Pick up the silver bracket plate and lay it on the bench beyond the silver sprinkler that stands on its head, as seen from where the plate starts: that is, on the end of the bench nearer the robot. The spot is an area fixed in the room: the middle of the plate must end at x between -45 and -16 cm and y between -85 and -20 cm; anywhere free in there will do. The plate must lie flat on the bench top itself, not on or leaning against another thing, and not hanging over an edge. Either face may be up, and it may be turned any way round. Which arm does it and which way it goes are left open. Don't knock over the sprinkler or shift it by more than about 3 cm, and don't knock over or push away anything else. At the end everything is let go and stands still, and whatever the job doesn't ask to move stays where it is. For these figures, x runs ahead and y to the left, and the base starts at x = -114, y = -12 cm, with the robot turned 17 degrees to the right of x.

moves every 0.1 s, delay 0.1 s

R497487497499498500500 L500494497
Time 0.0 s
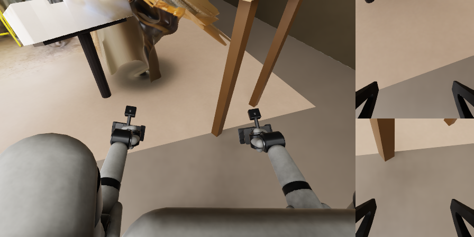C546 R586661378511569572598480503089e576605262 L445658381486567573598521499089e456604265

R492476493497497500500 L499490492
R489460490496495499500 L499483487
R486455486495493499500 L499482482
R486452485495493499500 L497480481
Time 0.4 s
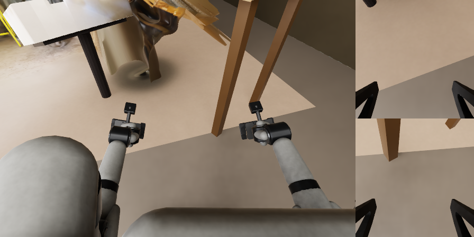C546 R583647376508571570598480509089e580604261 L446651379487566574598521498089e455605262

R488454484494493498500 L495479481e501506483
R486452485494493499500 L496478481e503506484
R487447488496493499500 L498480481
R487447489496493499500 L501479483
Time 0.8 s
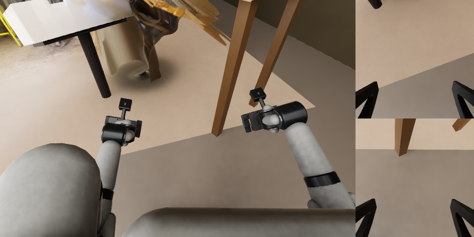C546 R577628369503577564596480520089e587600261 L445640373486566574598522499089e454607256

R488449487495493498500 L498479483
R488447488495493498500 L498478483
R487446489496493498500 L499479482
R495443487496490498500e535441512 L499479483
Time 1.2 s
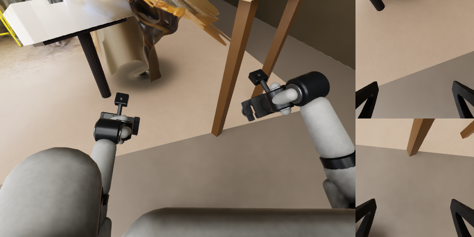C546 R570609364495581559593482532089e594592268 L445630367486566574598522499089e453607252

R501457493498495498500e517453505 L499488487
R505478500499503496500 L499493494
R494478492497497499500 L498487491
R492480490495498500500 L498492490
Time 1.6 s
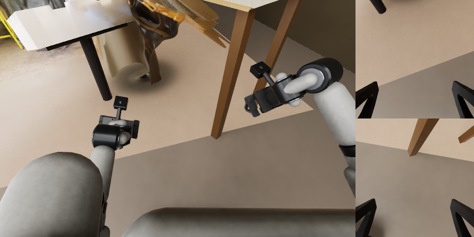C546 R569604361494582556591481538089e601584270 L445632364486566574598521499089e453608248

R497462494498495499500 L499485488
R496472495498497499500 L498487491
R499482498498502497500 L499495493
R495475494497497499500 L498487491
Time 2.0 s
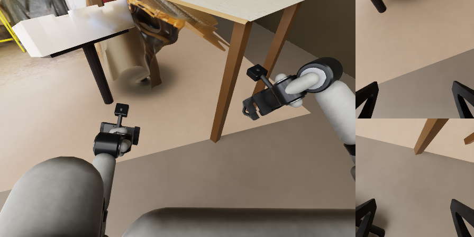C546 R567604359492584554589481542089e603582270 L445637362487566574598521499089e453609244

R492479491495499499500 L499492489
R496463495498496498500 L499484487
R495472495498498499500 L498488491
R498483497498502497500 L498495493
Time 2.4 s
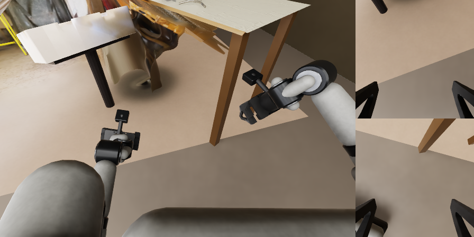C546 R564606356489586550586484547089e604581270 L445643359487566574598520499089e454609241

R496474494497497499500 L498488490
R491478492495499500500 L500490489e509470492
R496461497497496499500 L500484488e509470489
R496472497497498499500 L501488491
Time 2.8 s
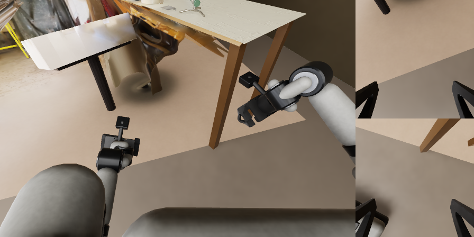C546 R562608354488588546585485551089e604580270 L444649357486566574598522499089e455610239

R499482499499502497500 L501496493
R495474496497498498500 L499489490
R491479492495498499500 L501490490
R496459499498496498500 L501483488
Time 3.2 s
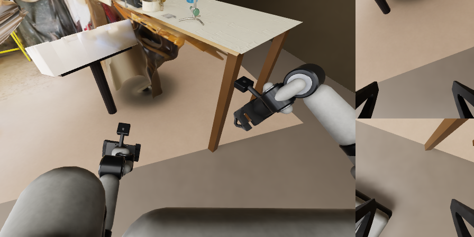C546 R559610353487590543582486555089e604579271 L444655354486566574598521499089e457610237

R496471498497499498500 L500488490
R494461499497496498500 L500485487
R496474498496500498500 L499489490
R493461500497496498500 L499484487
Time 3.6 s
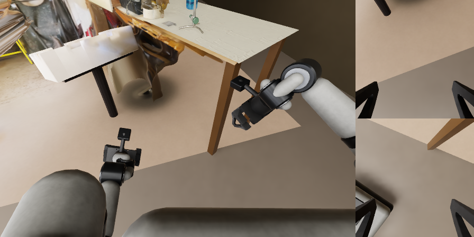C546 R556609352486591538579487560089e605575274 L445659352487566574598521499089e458611234

R495472499497499497500 L498489489
R492459501497498497500 L499484486
R489450501495496498500 L498478483
R485437503495494497500 L499473481
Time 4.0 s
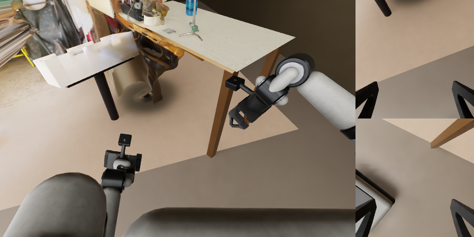C546 R552608351485594531575491565089e605567278 L445664348487566574598521498089e458611231

R488434507496495496500 L497469482e505476482
R487437506495494497500e495408520 L496469482e503485481
R492432511497495497500e487432518 L498474481
R488434512498494497500 L499479480
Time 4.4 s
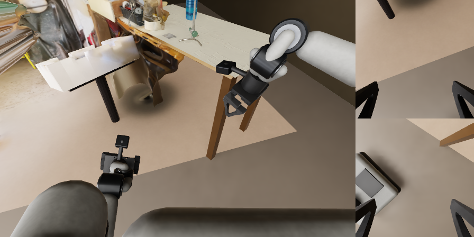C546 R547591352485597521569495573089e603542287 L445657343486566574598521499089e459610225

R479444504495491499500 L499479480
R482446505495491498500e473429500 L500478482
R488448507497494498500 L500483484
R487454507499495499500 L500487487
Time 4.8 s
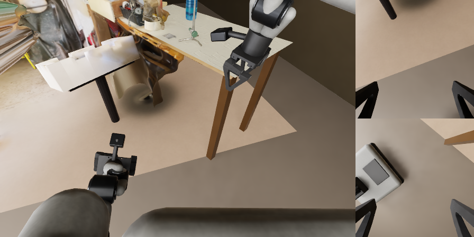C546 R541570353485598511561501580089e595519289 L445647337486566574598522500089e459609219

R491477504500497499500 L499495491e494493494
R496493502e493487498 L499501495e494494497
Re498494499 L497503496
L497502497
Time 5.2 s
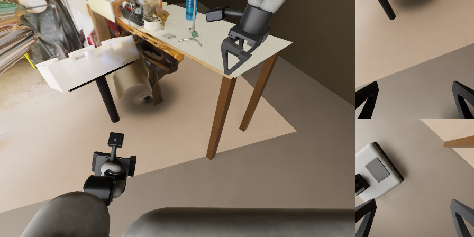C546 R539562354486599509558501582089e590507287 L445644335487566574598521499089e457608217

R499497503 L497502497
R499498503 L497503497
R499498502 L498502497
L499501498
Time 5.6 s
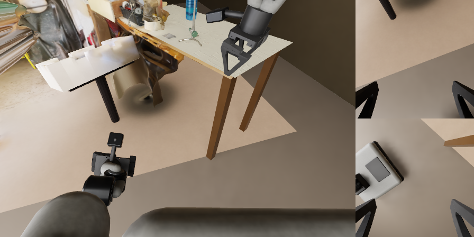C546 R539562354486599509558501582089e589507287 L445644334487566574598521499089e457608217

hold
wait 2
B505500500
B510501501
B515501502
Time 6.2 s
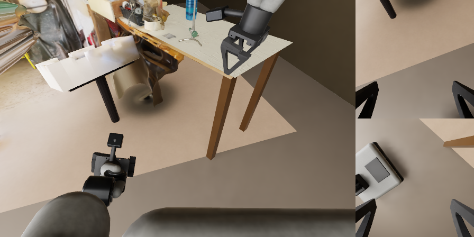C546 R538562354485598510558500582089e589507287 L445644334486567573598521499089e457608217

B518502502
B519502503
B519503503
B519503503
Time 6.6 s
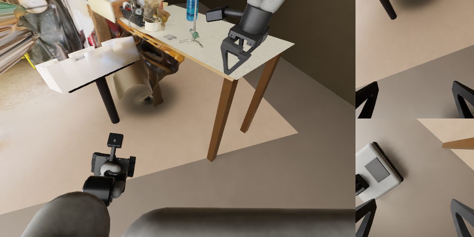C546 R538562354486598510558500582089e589507287 L445644334486567573598521499089e457608217

B519503503
B519503503
B519503503
B519503503
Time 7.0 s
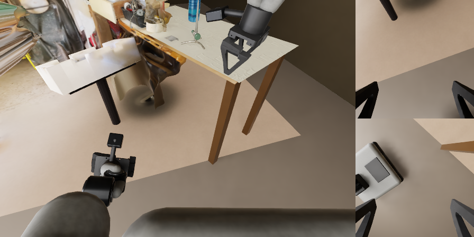C546 R538562354486598510558500582089e589507287 L445644334486567573598521499089e457608217

B519503503
B519503503
B519503502
B519503502
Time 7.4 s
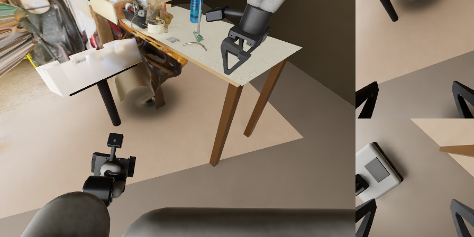C546 R538562354486598510558500582089e589507287 L445644334486567573598521499089e457608217

B519503503
B519502503
B519502503
B519502503
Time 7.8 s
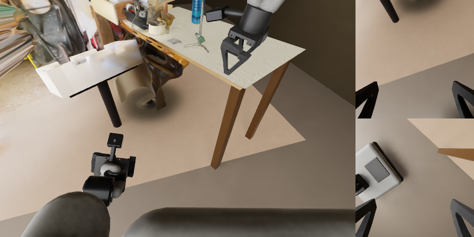C546 R538562354486598510558500582089e589507287 L445644334486567573598521499089e457608217

B519503503
B519503503
B519503503
B519503503
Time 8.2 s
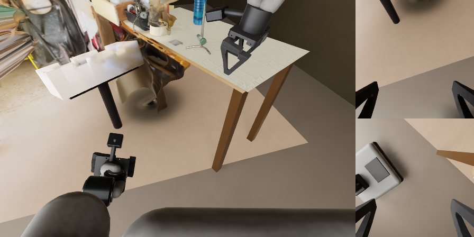C546 R538562354486598510558500582089e589507287 L445644334486567573598521499089e457608217

B519503503
B519503502
B519503502
B519503503
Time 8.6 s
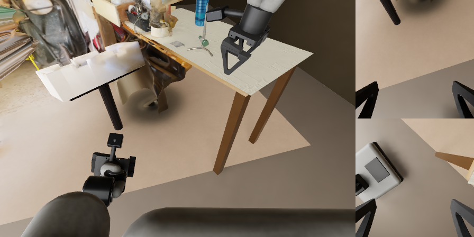C546 R538562354486598510558500582089e589507287 L445644334486567573598521499089e457608217

B519503503
B518503503
B518503503
B518503503
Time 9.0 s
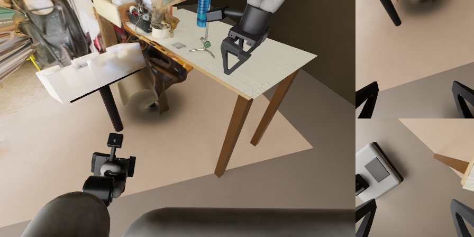C546 R538562354486598510558500582089e589507287 L445644334486567573598521499089e457608217

B519502503
B519502503
B519502503
B519503502
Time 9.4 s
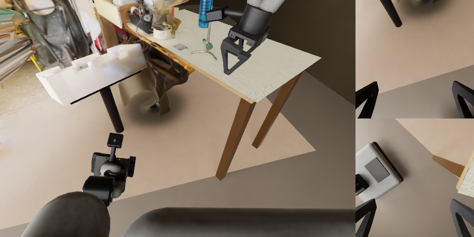C546 R538562354486598510558500582089e589507287 L445644334486567573598521499089e457608217

B519503502
B519503503
B519503503
B519503503
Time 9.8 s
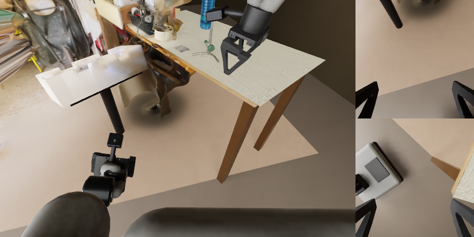C546 R538562354486598510558500582089e589507287 L445644334486567573598521499089e457608217

B519503503
B519503503
B519503503
B519503503
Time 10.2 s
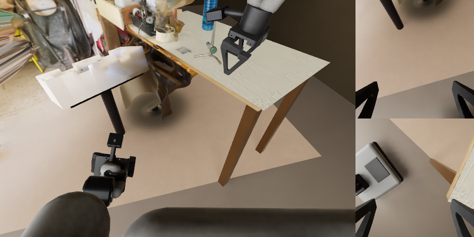C546 R538562354486598510558500582089e589507287 L445644334486567573598521499089e457608217

B519502503
B519502503
B519502502
B519503502
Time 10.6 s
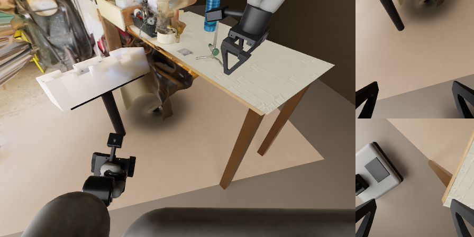C546 R538562354486598510558500582089e589507287 L445644334486567573598521499089e457608217

B519503503
B519503503
B519503503
B519503503
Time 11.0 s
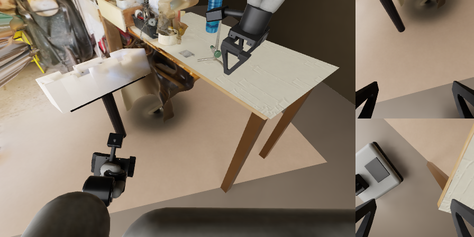C546 R538562354486598510558500582089e589507287 L445644334486567573598521499089e457608217

B519503503
B519503503
B519503503
B519503503
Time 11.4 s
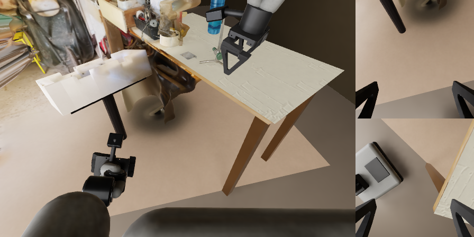C546 R538562354486598510558500582089e589507287 L445644334486567573598521499089e457608217

B519502502
B519502502
B519502503
B518503503
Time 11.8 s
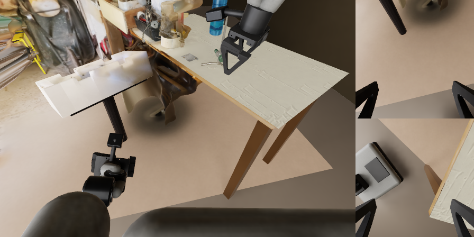C546 R538562354486598510558500582089e589507287 L445644334486567573598521499089e457608216

B518503503
B518503503
B519503503
B519503503
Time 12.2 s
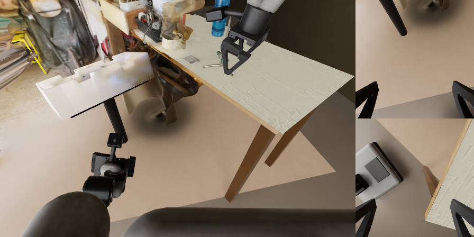C546 R538562354486598510558500582089e589507287 L445644334486567573598521499089e457608217

B519503503
B519503503
B519503503
B519502502
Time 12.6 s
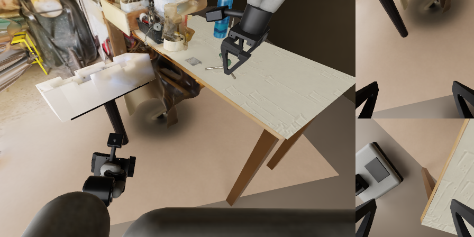C546 R538562354486598510558500582089e589507287 L445644334486567573598521499089e457608217

B519502502
B519502503
B519503503
B519503503
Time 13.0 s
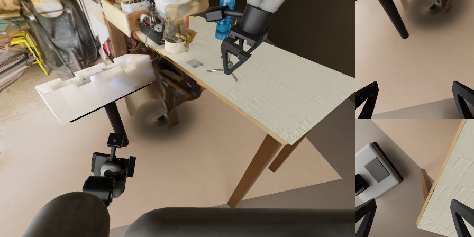C546 R538562354486598510558500582089e589507287 L445644334486567573598521499089e457608217

B519503503
B519503503
B519503503
B519503503
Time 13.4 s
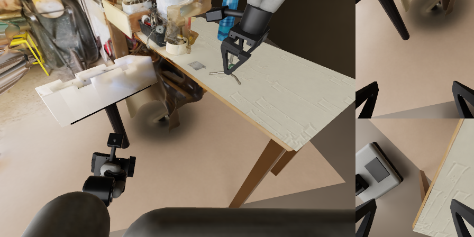C546 R538562354486598510558500582089e589507287 L445644334486567573598521499089e457608217

B519503503
B519503502
B519502503
B519502503
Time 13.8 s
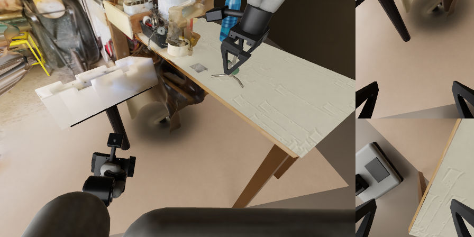C546 R538562354486598510558500582089e589507287 L445644334486567573598521499089e457608217

B519502503
B519503503
B519503502
B519503502
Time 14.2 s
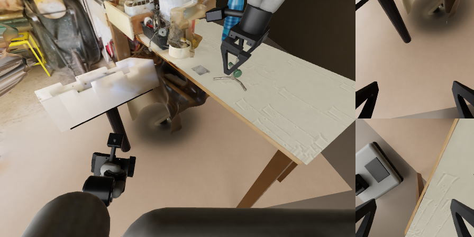C546 R538562354486598510558500582089e589507287 L445644334486567573598521499089e457608217

B519503503
B519503503
B519503503
B519503503
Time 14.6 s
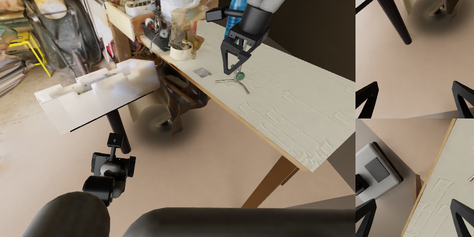C546 R538562354486598510558500582089e589507287 L445644334486567573598521499089e457608217

B519502503
B519502503
B519502503
B519503503
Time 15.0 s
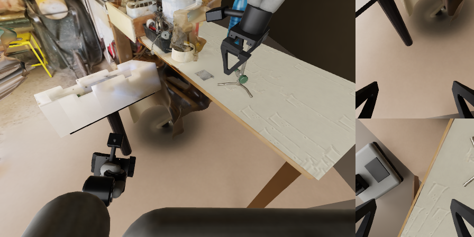C546 R538562354486598510558500582089e589507287 L445644334486567573598521499089e457608217

B519503503
B519503502
B519503502
B519503503
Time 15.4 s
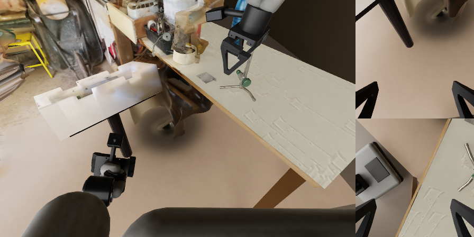C546 R538562354486598510558500582089e589507287 L445644334486567573598521499089e457608217

B519503503
B519503503
B519502503
B519502503
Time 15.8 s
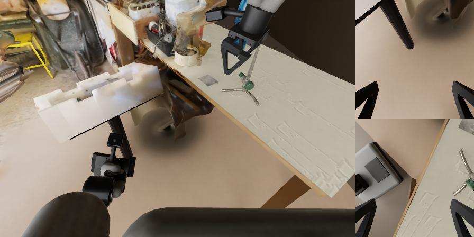C546 R538562354486598510558500582089e589507287 L445644334486567573598521499089e457608217

B519502503
B519503503
B519503503
B519503502
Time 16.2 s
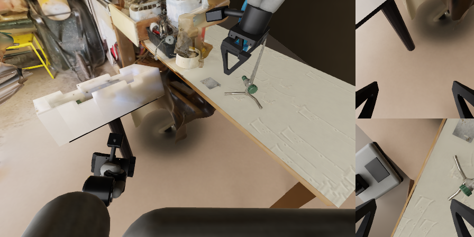C546 R538562354486598510558500582089e589507287 L445644334486567573598521499089e457608217

B519503502
B519503503
B519503503
B519502503
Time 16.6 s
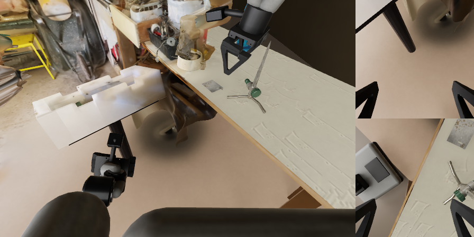C546 R538562354486598510558500582089e589507287 L445644334486567573598521499089e457608217

B519502503
B519502503
B519503503
B519503503
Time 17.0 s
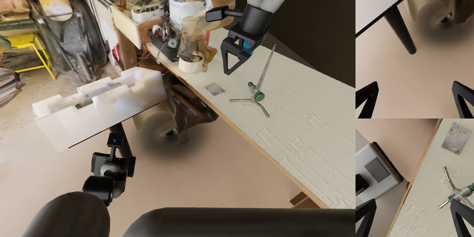C546 R538562354486598510558500582089e589507287 L445644334486567573598521499089e457608217

B519503503
B519503503
B519503503
B519503502
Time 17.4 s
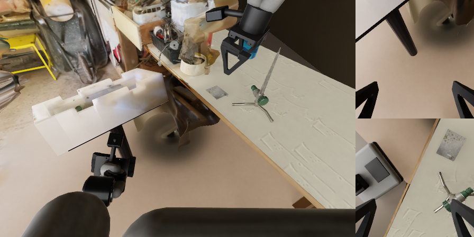C546 R538562354486598510558500582089e589507287 L445644334486567573598521499089e457608217

B519502502
B519502503
B519502503
B519503503
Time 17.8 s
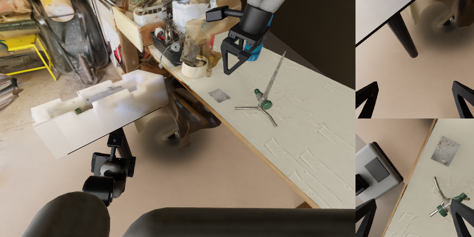C546 R538562354486598510558500582089e589507287 L445644334486567573598521499089e457608217

B519503503
B519503503
B519503503
B519503502
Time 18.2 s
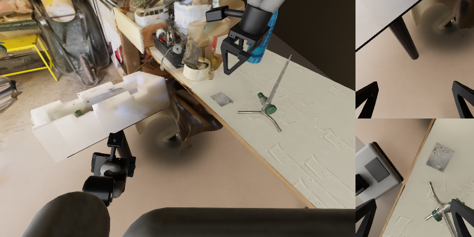C546 R538562354486598510558500582089e589507287 L445644334486567573598521499089e457608217

B519502502
B519502503
B519502503
B519503503
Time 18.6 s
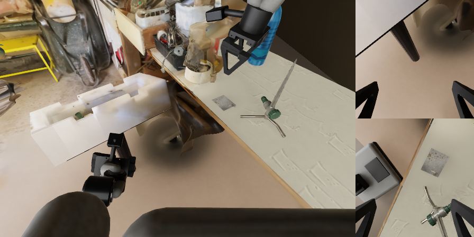C546 R538562354486598510558500582089e589507287 L445644334486567573598521499089e457608217

B519503503
B514502502
B509502501
hold
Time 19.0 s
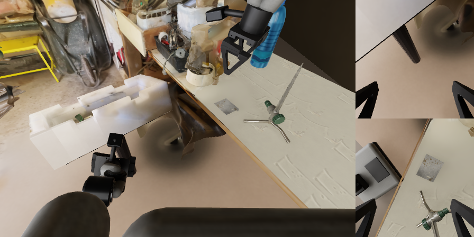C546 R538562354486598510558500582089e589507287 L445644334486567573598521499089e457608216

hold
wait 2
R502509503499504499491
R503519506497508498491
R505534508494513497495
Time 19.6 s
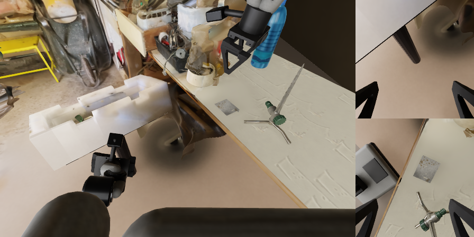C546 R539563356487599511560499580082e588508288 L445644334486567573598521499089e457608217

R505542509494516496500e484521519
R505543510494517496500
R504541511494516496500
R503542512495515496500
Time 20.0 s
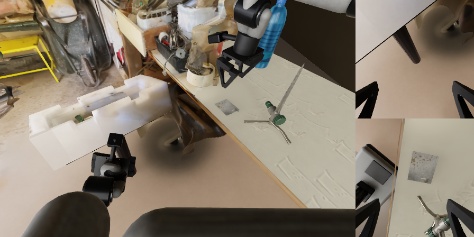C546 R543580360495600505577501563080e582516296 L445644334486567573598521499089e457608217

R501545511496514497500e468507512
R498539506497508498500e476506508
R497527503
R494509503
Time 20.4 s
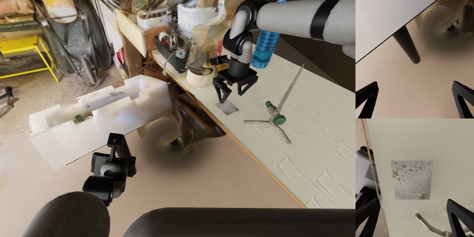C546 R545597363501600499587500550080e573520300 L445644334486567573598521499089e457608217

R498504501
hold
hold
hold
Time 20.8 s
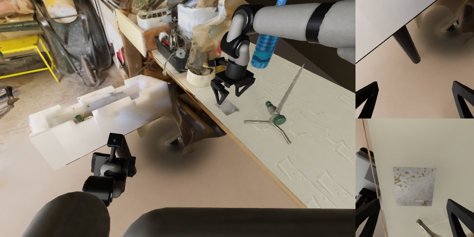C546 R544599363500600499586500550080e572521300 L445644334486567573598521499089e457608217

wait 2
R499506500
R499512500500501501500
R500517499
R502519499e491499500
R502517499e489496500
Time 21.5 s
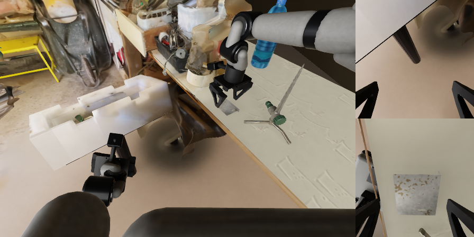C546 R544604364499600500587501549080e572523301 L445644334486567573598521499089e457608217

R498509500
R495502503
R499503500
hold
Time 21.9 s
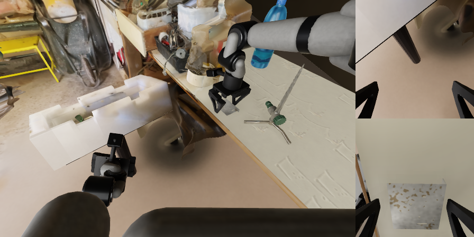C546 R543609364499600500587501550080e569523301 L445644334486567573598521499089e457608217

Re496496499
Re496496499
R500500500 B500500500
R500500500500500500500
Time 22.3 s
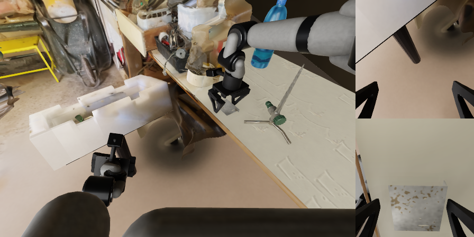C546 R543609364499600500587501550080e569523301 L445644334486567573598521499089e457608217

R496497502
R498497501
R499498500
R499498500
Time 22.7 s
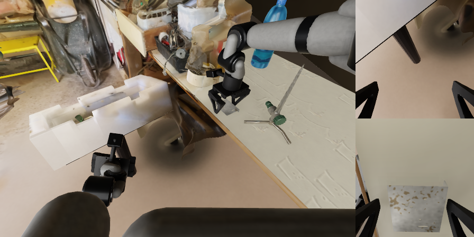C546 R543610364498600500587502550080e569523301 L445644334486567573598521499089e457608217

R500498500
R500498501500500500460
R500499500500500500460
R500499500500500500460
R500499500500500500460
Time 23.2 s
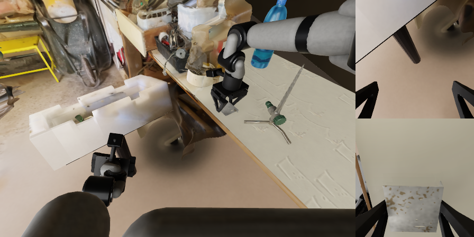C546 R543609364498600500587502550057e569523301 L445644334486567573598521499089e457608217

R500499500500500500460
R500499500500500500460
R500491500
R500482500
R500467500
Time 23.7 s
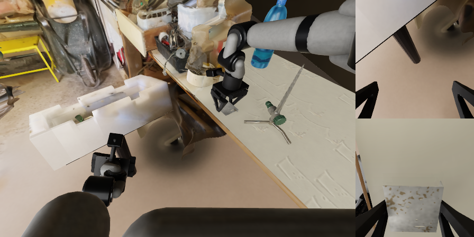C546 R543608364498600500587502550057e568522301 L445644334486567573598521499089e457608217

R501458500
R502461501
R502469500
R502484498e496487496
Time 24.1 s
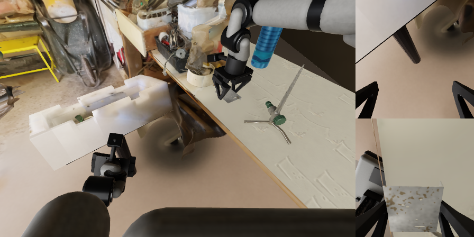C546 R542595364497600500587502550057e568515299 L445644334486567573598521499089e457608217

R502494498e496492497
R502497500
R498498501
R499498500
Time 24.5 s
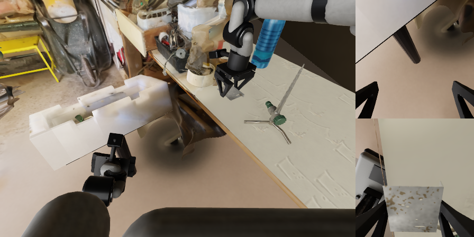C546 R543592363498600499587502550057e567513298 L445644334486567573598521499089e457608217

hold
hold
hold
hold
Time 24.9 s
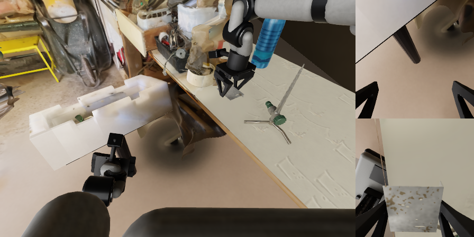C546 R543592363498600500587502550057e568512297 L445644334486567573598521499089e457608216

hold
R503495487
R506490474
R513482458500499499490
R518476451
R523479446502499499490e523456453
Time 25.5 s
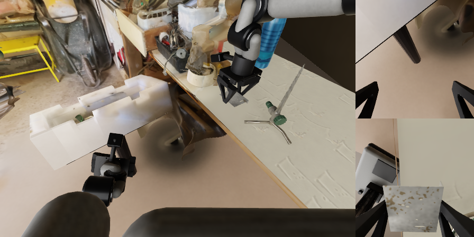C546 R544589350497600498586504551057e575504290 L445644334486567573598521499089e457608217

R528483448e520461450
R530489447
R530493449501499500490
R538504452
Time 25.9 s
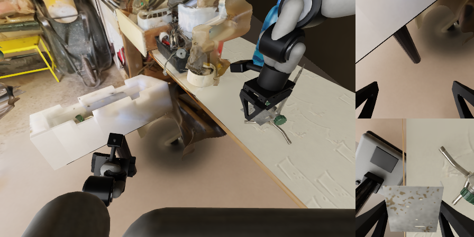C546 R554584327498600500585502553057e584492271 L445644334486567573598521499089e457608217

R543512458
R545518462500500501490
R545522464
R545523465500500500490
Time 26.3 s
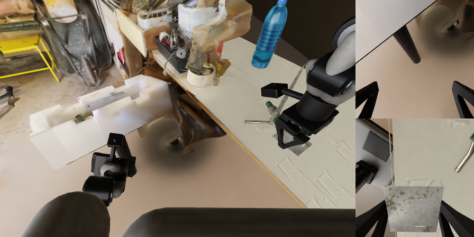C546 R571590310499600500584501554057e596492254 L445644334486567573598521499089e457608217

R544524464
R532524474501499501490e524520470
R521525482e521521482
R509526486
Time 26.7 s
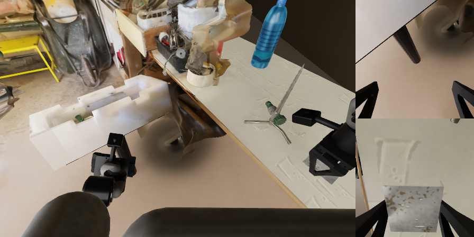C546 R587600300500600502583499555057e604497241 L445644334486567573598521499089e457608217

R503526489
R500516497
R501511499e507509507
R502506499e507508503
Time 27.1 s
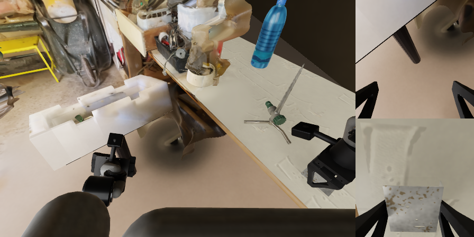C546 R588608297498600501584501555057e607501242 L445644334486567573598521499089e457608217

R501504494
R501502492
R501501495
R501501495
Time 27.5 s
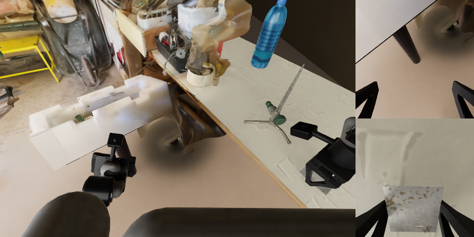C546 R589609298498600502584500555057e609503242 L445644334486567573598521499089e457608217

R501501495
R500500497
R501500498
hold
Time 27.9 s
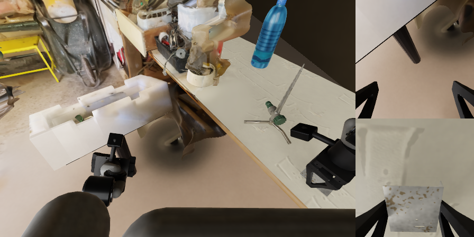C546 R589609297499600501584501555057e609503242 L445644334486567573598521499089e457608217

hold
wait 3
R500499500500500500524
R500499500500500500524
R500499500500500500521
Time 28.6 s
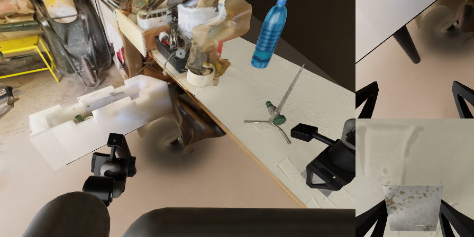C546 R589609297499600501584501555067e609503242 L445644334486567573598521499089e457608217

hold
hold
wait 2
R500490500
R500481500
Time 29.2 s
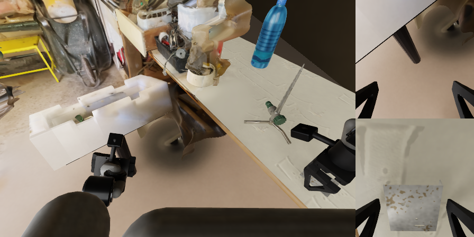C546 R589609296499600500584501555079e609503241 L445644334486567573598521499089e457608217

R499466503
R499457505
R500459506
R501467504
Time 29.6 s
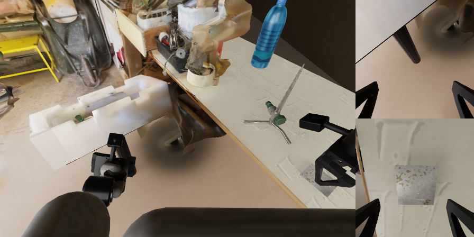C546 R589597296499600499584501555079e608501235 L445644334486567573598521499089e457608217

R500482502
R499492503
R499498502
R499498501
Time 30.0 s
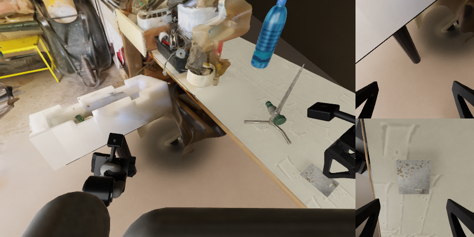C546 R589591296499600500584500555079e607500231 L445644334486567573598521499089e457608217

R499498501
R499498501
R499499501
R499499501
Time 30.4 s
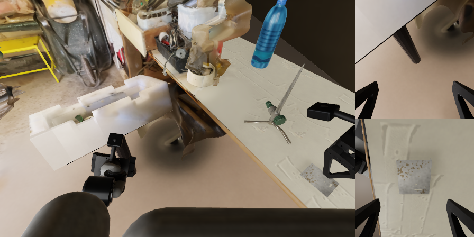C546 R589591296499600500584501555079e607500231 L445644334486567573598521499089e457608217

hold
hold
hold
hold
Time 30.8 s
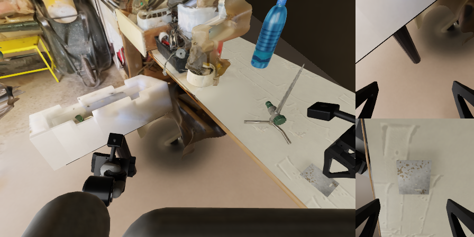C546 R589591296499600500584500555079e607500231 L445644334486567573598521499089e457608217

hold
hold
hold
hold
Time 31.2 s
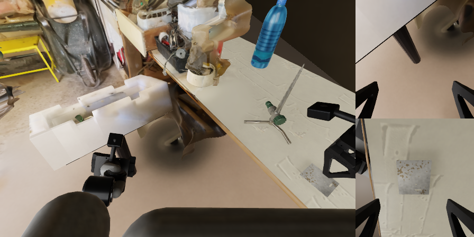C546 R589591296499600500584500555079e607500231 L445644334486567573598521499089e457608217

done
